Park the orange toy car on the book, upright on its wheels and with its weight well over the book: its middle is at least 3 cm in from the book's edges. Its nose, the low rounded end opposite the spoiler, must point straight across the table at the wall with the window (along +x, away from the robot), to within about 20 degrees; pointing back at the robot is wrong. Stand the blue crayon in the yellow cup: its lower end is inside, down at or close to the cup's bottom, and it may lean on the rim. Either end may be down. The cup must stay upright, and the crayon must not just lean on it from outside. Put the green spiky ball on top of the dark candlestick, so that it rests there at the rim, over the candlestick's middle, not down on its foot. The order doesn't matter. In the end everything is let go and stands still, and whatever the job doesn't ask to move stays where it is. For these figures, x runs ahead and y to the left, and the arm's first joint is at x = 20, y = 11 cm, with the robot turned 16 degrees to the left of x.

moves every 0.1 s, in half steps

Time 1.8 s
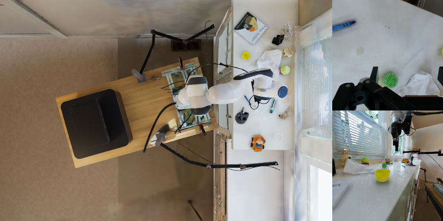C593 R635967293487596524473474593087e528870265

R499506487498512503460
R499512473496526507460
R497522450492546512460
R498530431490562515460
R500534421487572516470
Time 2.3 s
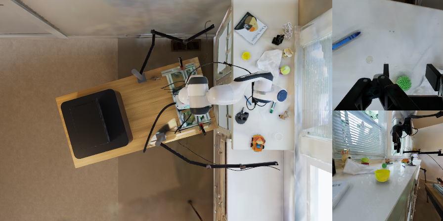C593 R635969286486596524495475597053e529870266

R499538415486576517478
R499538415485578519488
R498538417485578519500
R499538418483578518500
R499538418483578518500
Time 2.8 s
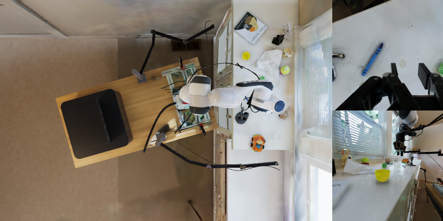C593 R634976271486596524544484589037e531870266

R498536420485576519500
R499536422485574519500
R499530430487564516500
R499528440488556514500
R499520454491542511500
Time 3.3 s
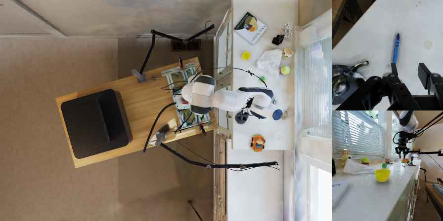C593 R634982259486596524576495564037e534870266

R500514464490532508500
R501508477492520504500
R503504485493512503500
R502502489496508502500
R502500489496506502500
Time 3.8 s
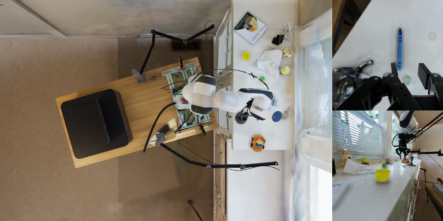C593 R633983257486596523582499557037e535870266

R502500489496504502500
R502500489
R501500491
R503498492
R503498495
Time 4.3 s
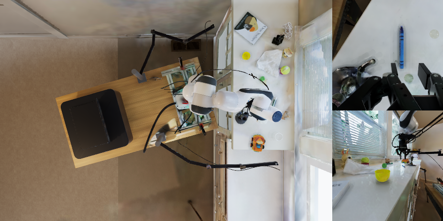C593 R633984255485596522583500555037e535870266

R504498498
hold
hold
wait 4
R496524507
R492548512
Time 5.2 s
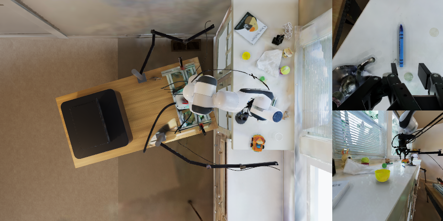C593 R634984255485596522583501555037e537870266

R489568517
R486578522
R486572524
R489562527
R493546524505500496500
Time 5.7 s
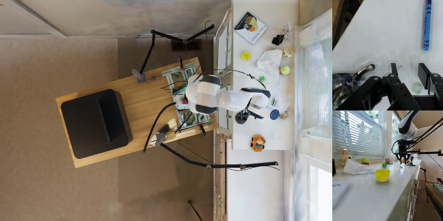C593 R632996256483597519583503555037e541870266

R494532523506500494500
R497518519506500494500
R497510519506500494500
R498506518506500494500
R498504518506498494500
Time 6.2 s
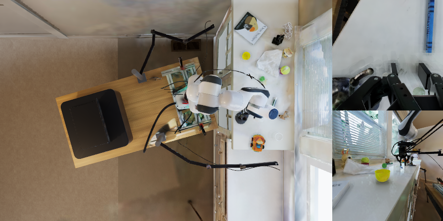C593 R632999256484597519584503554037e543871267

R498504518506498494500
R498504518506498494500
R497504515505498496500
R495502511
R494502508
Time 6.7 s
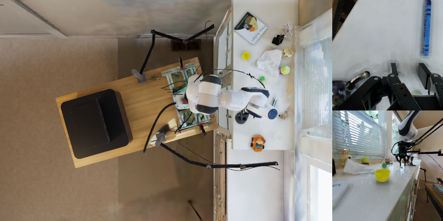C593 R632999258485597521584501555037e543871267

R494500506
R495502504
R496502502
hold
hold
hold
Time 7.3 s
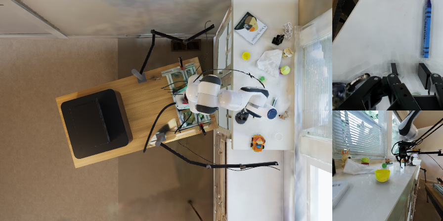C593 R632999259486597522583500555037e541870267

R497476501500502500486
R498452503500504500486
R499438523500504500487
R499432545499506502500
R501444560498508503500
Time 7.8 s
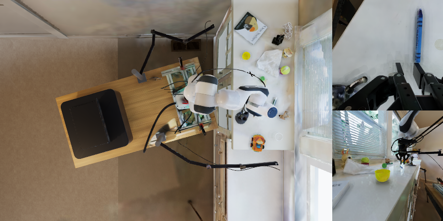C593 R632995261487597522583498555022e538870267

R501462568498510503500
R499486552498508503500
R498502535499508504500
R500514514498508503500
R506520502499508502500
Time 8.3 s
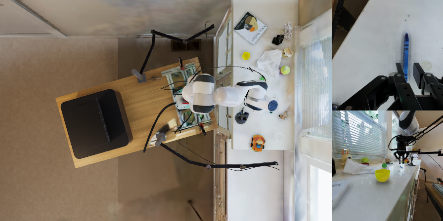C593 R631993272486596523584499554022e535870268

R509524497497506501500
R512528496497506501500
R513528494
R515528496
R515518496
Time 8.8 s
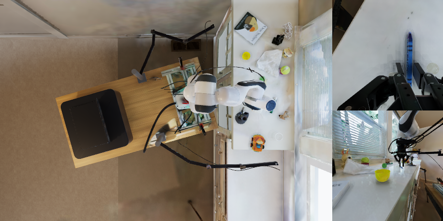C593 R630998272486596522585500553022e538870268

R515510496
R500500500500500500500
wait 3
R504498498
R507496497
R511498495
R516498494
R516498494499502502479
R516498494499502502479
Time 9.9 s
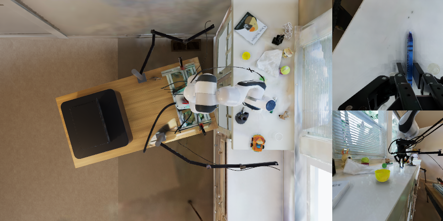C593 R630999272486596522585500553015e538870268

R514498493499502502480
R513498494499502502490
R513498494499502502493
R513498494499502502493
R513498494500502500493
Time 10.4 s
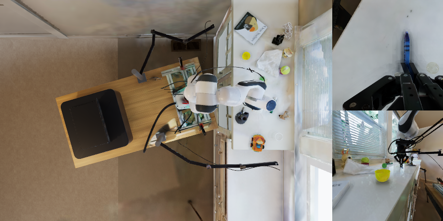C593 R631999272486597522585500552007e539870268

R511498495
R505498496
hold
hold
hold
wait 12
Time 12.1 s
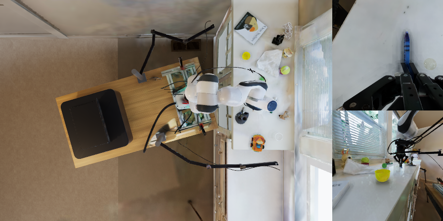C593 R632999271486596522586500552007e540870268

R497500501500500500515
R497502501500500500515
R497502501500500500515
R499502502500500500507
hold
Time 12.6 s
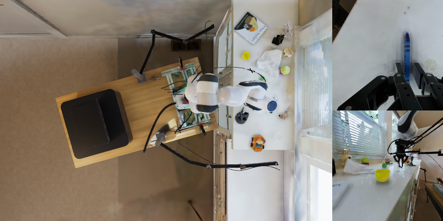C593 R632999271486596523586500552022e540870268

hold
R500502500500500500478
R500502500500500500478
R500502500500500500480
R500502500500500500489
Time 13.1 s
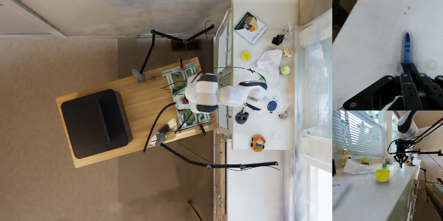C593 R632999271486596523586500552007e540870268

R500502500498500499493
R500502500498500499493
R500502500498500499493
hold
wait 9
R502470501498498499493
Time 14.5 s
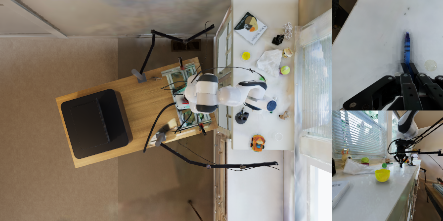C593 R632999272487597522586500552007e540870268

R501440506497496498493
R501390527487486487493
R498348547479474477493
R495338583472466467493
R488346612466460461493
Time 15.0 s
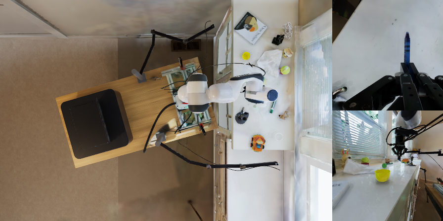C593 R635981280498600509578496563007e525870269

R481394641465460459493
R475442656465462462493
R481484663466462461493
R489506664467462463493
R495520658468464464493
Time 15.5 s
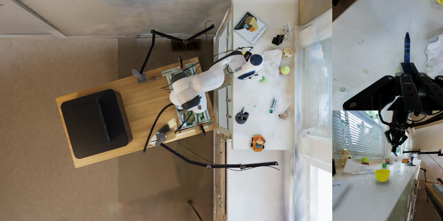C593 R631971312525596489558494581007e510873272

R500526654470464466493
R505528636476470472493
R510528618478474478493
R517520586484482484493
R523510566488486489493
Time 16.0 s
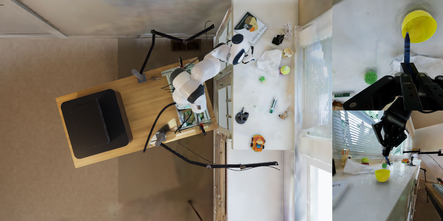C593 R628977333545587481542499591007e512872279

R527500542493492496493
R527494525
R524490514
R522488510
R519490511
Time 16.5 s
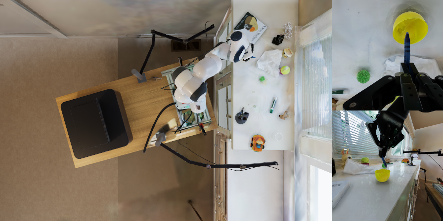C593 R629978338548585480539500592007e515872282

R516492508
R509496504
hold
hold
R496498495
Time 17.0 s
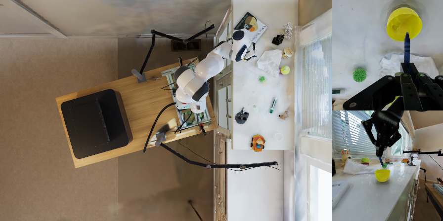C593 R632977339547586481539499592007e518872282

R496498495
R498498496
R497498498
hold
hold
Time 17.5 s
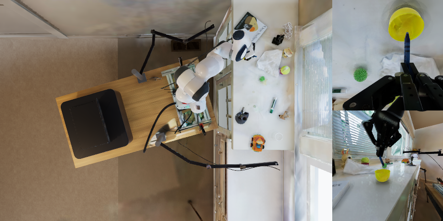C593 R631977339547586480539501592007e518872282

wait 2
R497520501
R496544499
R494562501
R493574503
R496566507507502500493
R496556509509502501493
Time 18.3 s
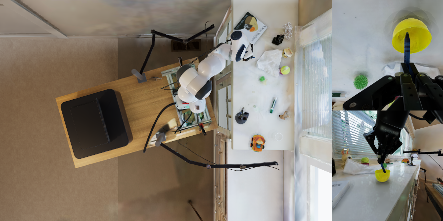C593 R630984338547585477538504593007e522871284

R497538508510504499493
R499526509508504498493
R499518509508502498493
R499514509508502498493
R500514507508502498493
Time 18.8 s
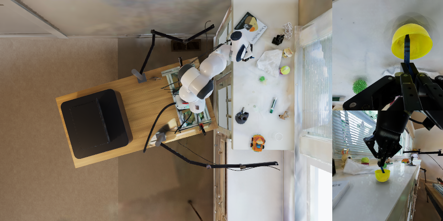C593 R630987339547585478538503592007e524871285

R498514506508502498493
R498512503506502499493
R497510501
R499506502
hold
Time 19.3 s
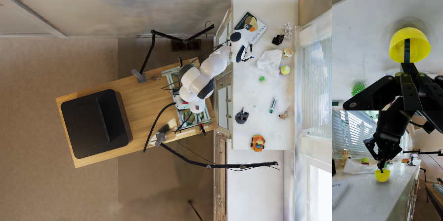C593 R630989339547586480539500592007e525871285

hold
hold
hold
R500496500500500500538
R500496500500500500538
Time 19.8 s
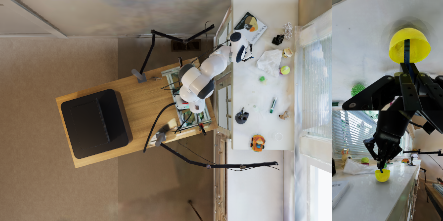C593 R630989339547586480539500592013e525871285

R500496500500500500537
R499494502500500500528
R499494502500500500520
R499494502500500500511
R499494502
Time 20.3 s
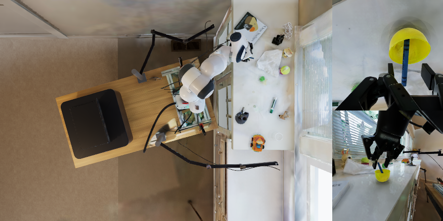C593 R630989339547586480539500592046e525871285

R499494502
R497494501
R497496501
hold
hold
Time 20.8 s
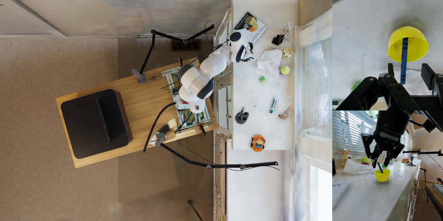C593 R630988340548586480539499592046e524871285

hold
R498502496
R501502496
R501502496
R501502496
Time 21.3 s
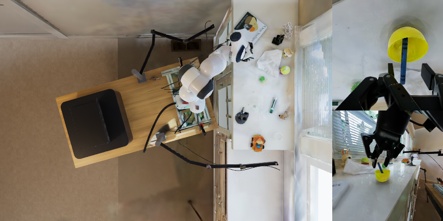C593 R630988340548586480539499592046e524871285

hold
hold
hold
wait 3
R484474506
R469448513
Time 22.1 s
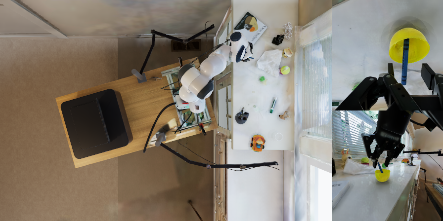C593 R630988339547586480539500592046e524871285

R460414514500498500520
R457390510499498497520
R500412464502486511518
R543446418507476526509
R586486375509468540500
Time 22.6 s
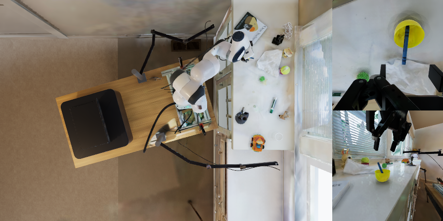C593 R625974339542589484534501594066e512872278

R609518351510464550500
R613534356510462550500
R613538371510462550500
R604532399508466546500
R598526419507470540500
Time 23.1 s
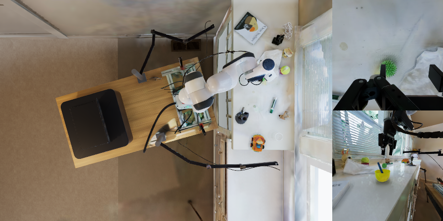C593 R642977309514599497511501599066e528870272

R581518443504478529500
R567514458502484523500
R547508476498492513500
R532504488498496506500
R522502493
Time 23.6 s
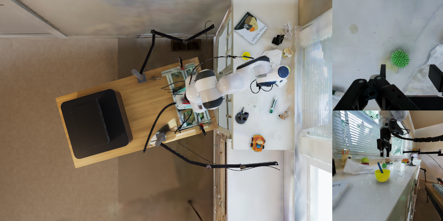C593 R652980301501600501499499600066e542870274

R514500493
R513498492
R513498492
R513500492
R510502492
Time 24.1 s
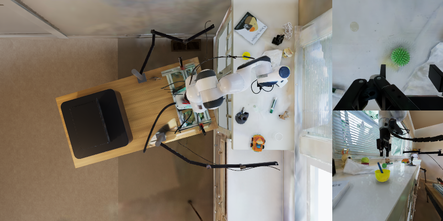C593 R653979301500600501499499600066e543871274

R506504494
R503502499
hold
hold
hold
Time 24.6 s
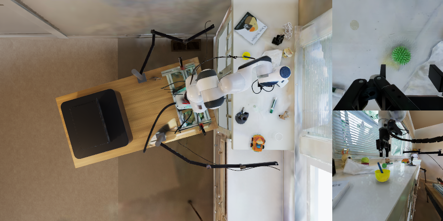C593 R654980301500600500499500600066e544871274

hold
R498498496
R498498496
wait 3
R498526499499502502495
R498552499497502501495
R498574499
R502588501
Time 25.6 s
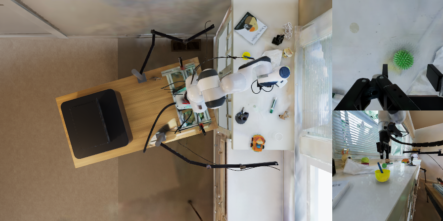C593 R653985300498600499500501600061e546871275

R503586502
R506576502
R506556502
R506540502
R505526503
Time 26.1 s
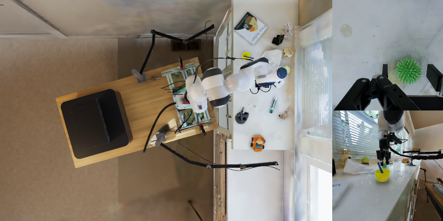C593 R653995300497600499500501600061e552872277

R505516503
R503512502
R503510502
R503510502
R503510502
R502510501
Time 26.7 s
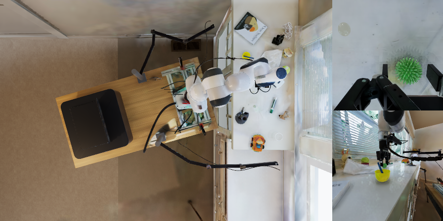C593 R653996300499600499500501600061e552873277

R499508502
R499504502
hold
hold
hold
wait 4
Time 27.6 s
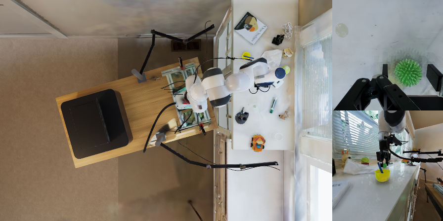C593 R653997301500600499500501600061e552873277

R501498498500500500460
R501498498500500500460
R501498498500500500460
R501498498502500501460
R501498498502500501460
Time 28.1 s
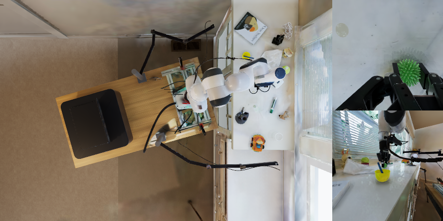C593 R653997301500600499501501600032e552873277

R501500498502500501469
R500500500502500501468
R501500503502498501468
hold
hold
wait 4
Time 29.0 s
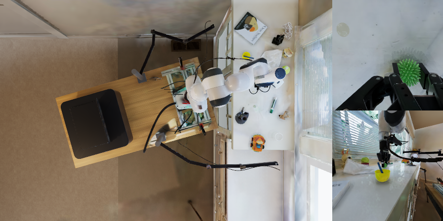C593 R653997300500600499500501600032e552873277

hold
hold
hold
hold
hold
R498468496
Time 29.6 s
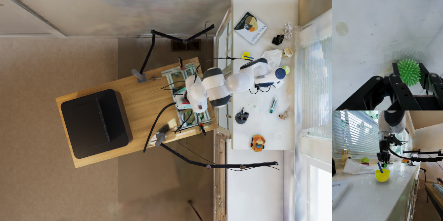C593 R654997301500600500500500600032e552872276

R496436492500498500490
R486386474500488500490
R474346456499478497490
R457328431499472497490
R446326411499468497490
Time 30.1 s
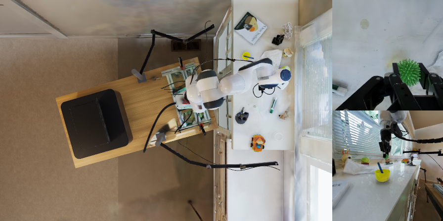C593 R653980297498600501491499600032e544871274

R428364380498466496490
R419404355496464495490
R408450335495464497490
R401484328495464497490
R396502327495466497490
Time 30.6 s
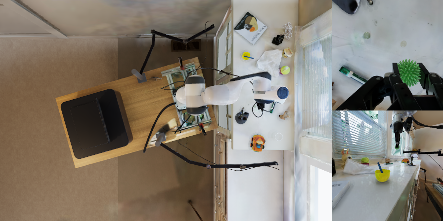C593 R640960269498600502467497594032e523871265

R394508331495466497490
R397506337493466496490
R401504345493468496490
R413502367493472496490
R424502387495474497490
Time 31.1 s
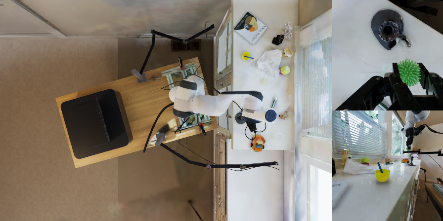C593 R624960239498600502450497586032e509874261

R442502418495480497490
R456504440493486496490
R473504465492490497490
R482504481492494497490
R488504489492496497490
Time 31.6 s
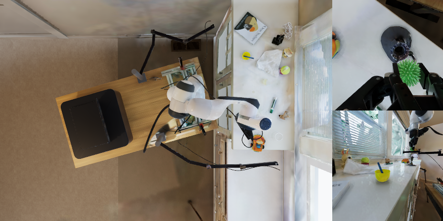C593 R619960230499600503443497582032e505875260

R488504492492498497490
R488502492492498497490
R489502491492500497490
R490502493494500498490
R495500497
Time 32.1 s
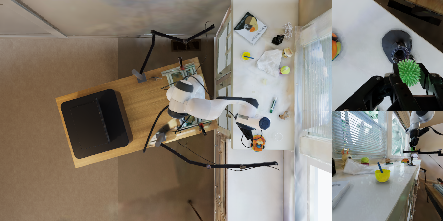C593 R617961229499600501442499581032e503876260

hold
hold
R506502499
R506502499
R506502499
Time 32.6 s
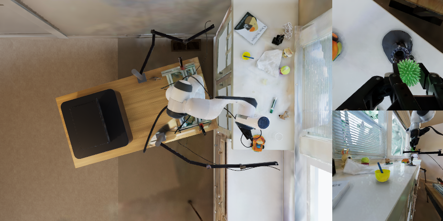C593 R617961229500600500442500582032e502876260

hold
hold
hold
hold
R504524498
R507546497
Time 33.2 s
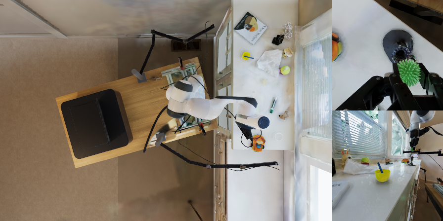C593 R617962229500600500443500582032e503876260

R504564498
R501572498
R499566497
R497556498
R498538496
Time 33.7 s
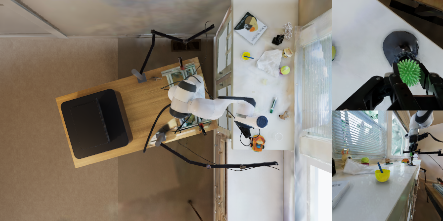C593 R618973229499600499443500582032e507874261

R498526496
R498514496
R498506496
R497502498
hold
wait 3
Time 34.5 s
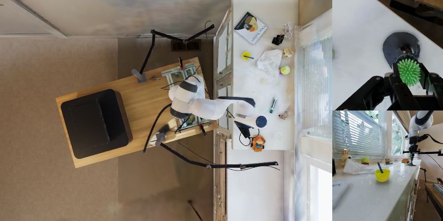C593 R618976229499600499443500582032e508874260

hold
hold
R499498502501498498540
R501498503501498498540
R501496503501498498540
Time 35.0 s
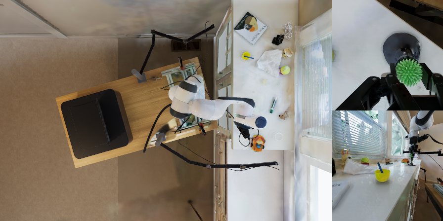C593 R618976229500600499444500583044e508874260

R502496504500498500540
R502496504500498500532
R502496504500498500523
R502496504500498500515
R501496503500498500506
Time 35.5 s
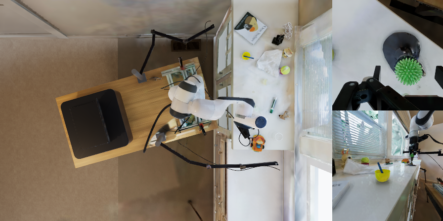C593 R618976229500600499443500582081e507874260

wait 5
R498470499
R497442501
R499408497
R503384495
R524398463496486507507
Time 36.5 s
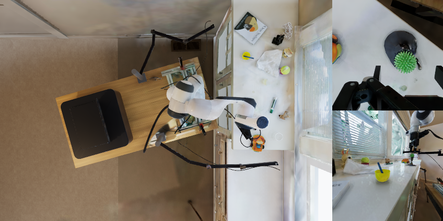C593 R618964228501600499442502581081e505875260

R545422436491470513507
R570458398486452522506
R592486366479442527500
R602522351473436530500
R605546349470434530500
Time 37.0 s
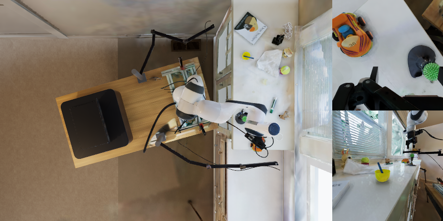C593 R628957209495599488419503558087e519872259

R603576364468434527500
R595598376468436522500
R579598396470444516500
R566590412474452514500
R552566433480464508500
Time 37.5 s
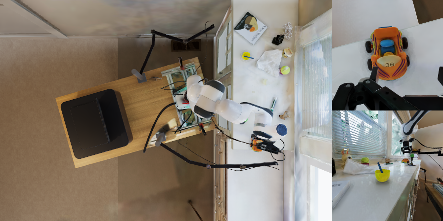C593 R641973190493595468403501524087e544871261

R539548449486472507500
R528526466491484503500
R518512476494492501500
R514504483
R512502486
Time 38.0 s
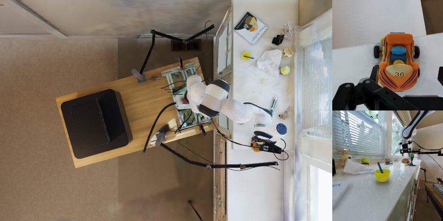C593 R644977187494593464401500515087e550872262

R509502487
R508504488
R506504492
R503504495
R503502499
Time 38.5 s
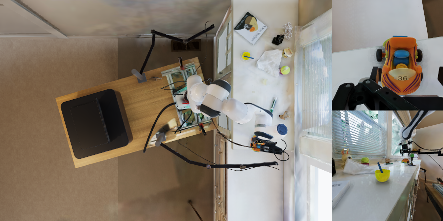C593 R645978185494592462401500515087e552873262

hold
hold
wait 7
R497528491
R496556481503502499500
R494576472
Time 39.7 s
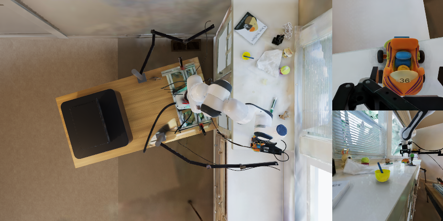C593 R646980183495593463401501515087e554873262

R492586468
R493574474
R496556481
R498534489
R499518494
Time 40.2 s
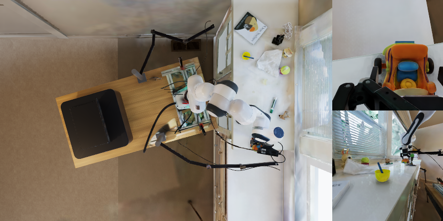C593 R645991180494593463401500516087e561876262

R499508497
R498504499
R498504499
R498504499
R497506501
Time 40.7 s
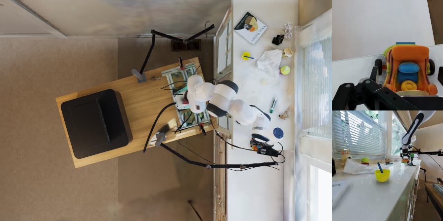C593 R645991179494593463401500515087e562876262

R499504502
R499504502
hold
hold
hold
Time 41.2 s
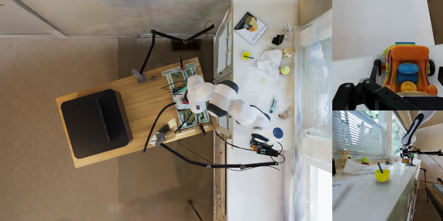C593 R644992179494593463401500515087e562876262

hold
R501498503500500500460
R499498502500502500460
R499498502500502500460
R500500500500502500460
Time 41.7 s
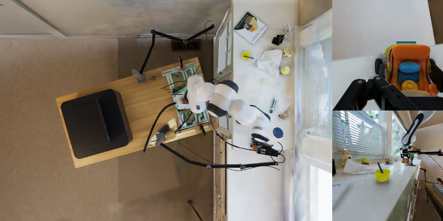C593 R645992179495593463401500515068e562876262

R499500502500502500460
R499500502500502500460
R499500502500502500460
R499500502500500500460
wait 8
R501472524
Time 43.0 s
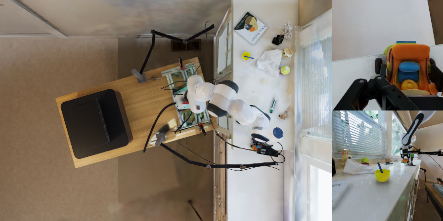C593 R645991179495593463401500515065e561876262

R501444546
R502400583
R502362609
R497354638499508497490
R493362654499516497490
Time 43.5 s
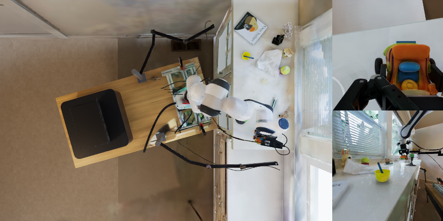C593 R647977198493593465402499517065e549872263

R490394666497528498490
R491424672496534499490
R492450675493538500490
R493464676494540501490
R491472679497542501490
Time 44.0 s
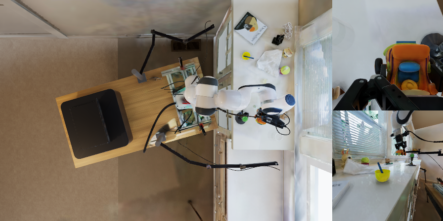C593 R645966234486593466407499537065e539870265

R488474680497544501490
R487474679498544499490
R484476679498544499490
R484480679497544501490
R485484680497544501490
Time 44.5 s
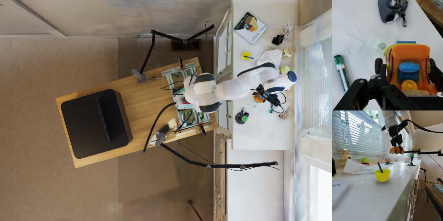C593 R639964271478593471420500560065e540870270

R489486682496544502490
R490488684496544502490
R492488685498544503490
R494490686498544503490
R495490687498544503490
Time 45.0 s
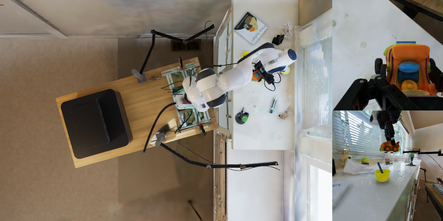C593 R634964308472593478438499578065e546871277

R495490687496544502490
R496490690495544504490
R495490691497544505490
R495490694497544505490
R497490692497542505490
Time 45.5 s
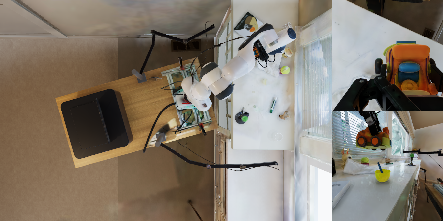C593 R629963341467593486458499591065e553874286

R498496694495542504490
R497504695495544504490
R502530689497544505490
R506554682498542503490
R517570655498538503490
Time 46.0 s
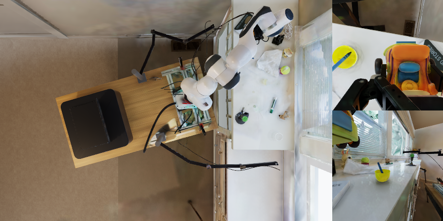C593 R623967378463593495485499599064e562881300

R521578634499534502490
R524564600499528502490
R524548576500522500490
R523524549500514500490
R522506532501510498490
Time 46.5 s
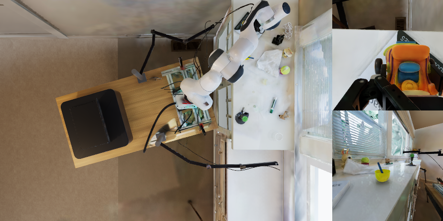C593 R624979393462592498498501600064e568889309

R520496521501506498490
R518494517
R517496514
R514500512
R512502511
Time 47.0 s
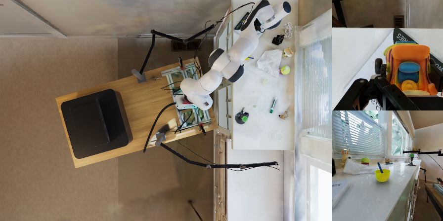C593 R625978395463593500499500600064e569889309

R510504507
R507502504
hold
hold
R499496494
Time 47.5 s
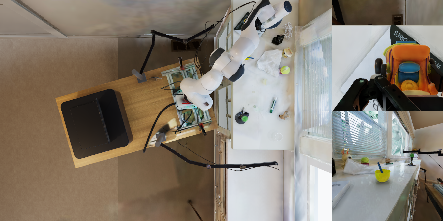C593 R626978396463593500500500600064e570891310

R497496493
R496498495
R494498494
R496498495
R496498495
R498498496
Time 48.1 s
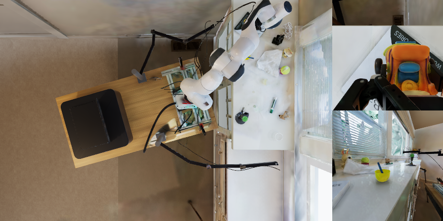C593 R626978395463593500500500600064e570891310

R498498496
R499498497
R502514494
R505532489
R503544488
R503554492
R506550499
R505542503
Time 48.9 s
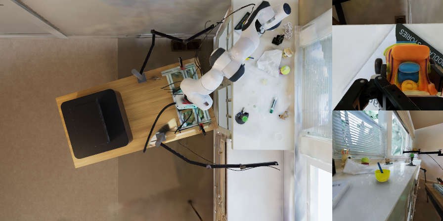C593 R626983393461592498501502600064e571891310

R506530506504498498490
R506522506506496499490
R506516506507496497490
R507514507505496496490
R507514504505498496490
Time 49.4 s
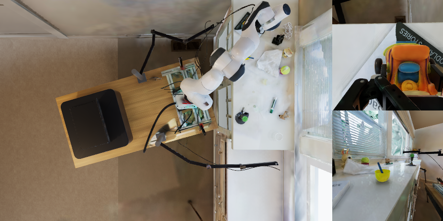C593 R626985393461592499501502600064e571892311

R507514504505498496490
R505514503
R502508501
hold
hold
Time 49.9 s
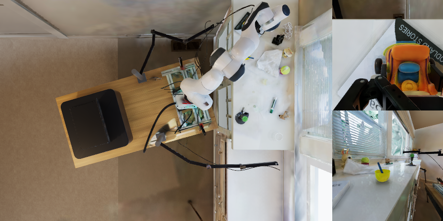C593 R627987394462593500500500600064e571892311

hold
hold
hold
R498496499500500500524
R500496500500500500524
R500494500500500500524
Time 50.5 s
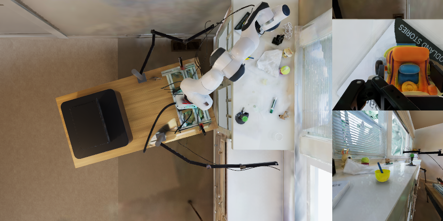C593 R627987394463593500500500600070e571892311

R500494500500500500518
R500496500499500502509
R501498498
R510474499
R520448499
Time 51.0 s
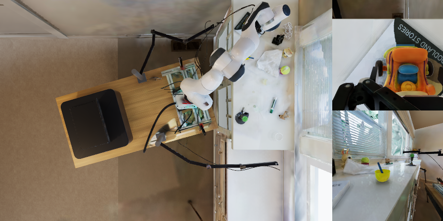C593 R628985394463593501500499600087e571891310

R533414498
R543388497
R546390499
R545400501
R537432503
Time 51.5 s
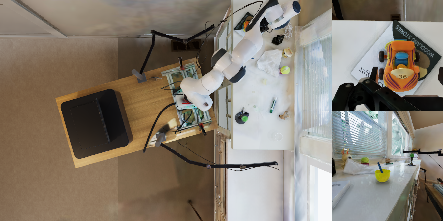C593 R634965393463593503499497600087e572891309

R532458507494502501500
R523488508492502502500
R517504507492502502500
R513512506492502502500
R509512504492504502500
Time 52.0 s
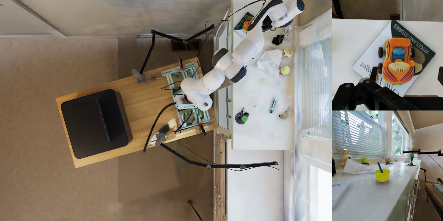C593 R636960394463593503498497600087e574894310

R509510501492504502500
R507508500492504502500
R511506502493504500500
R509502504
R508498503
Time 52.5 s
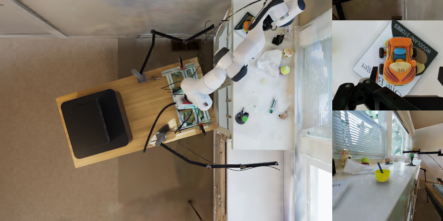C593 R637962394461592501500499600087e576896312

R504496501
R501496498
hold
hold
hold
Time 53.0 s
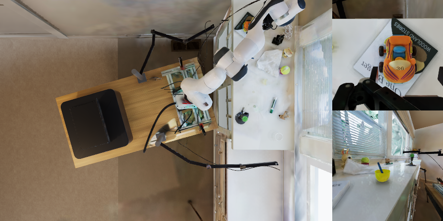C593 R637961394462593500501501600087e576897312

hold
hold
hold
hold
hold
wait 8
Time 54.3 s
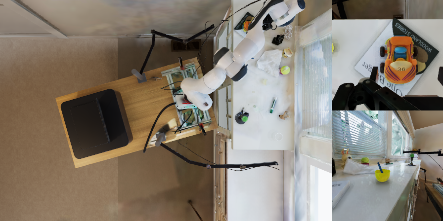C593 R637961394462592499501501600087e576896312

hold
hold
R503502502
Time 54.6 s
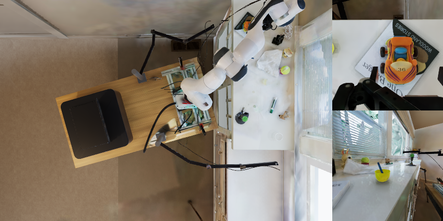C593 R637961394462592499501501600087e576896312

done
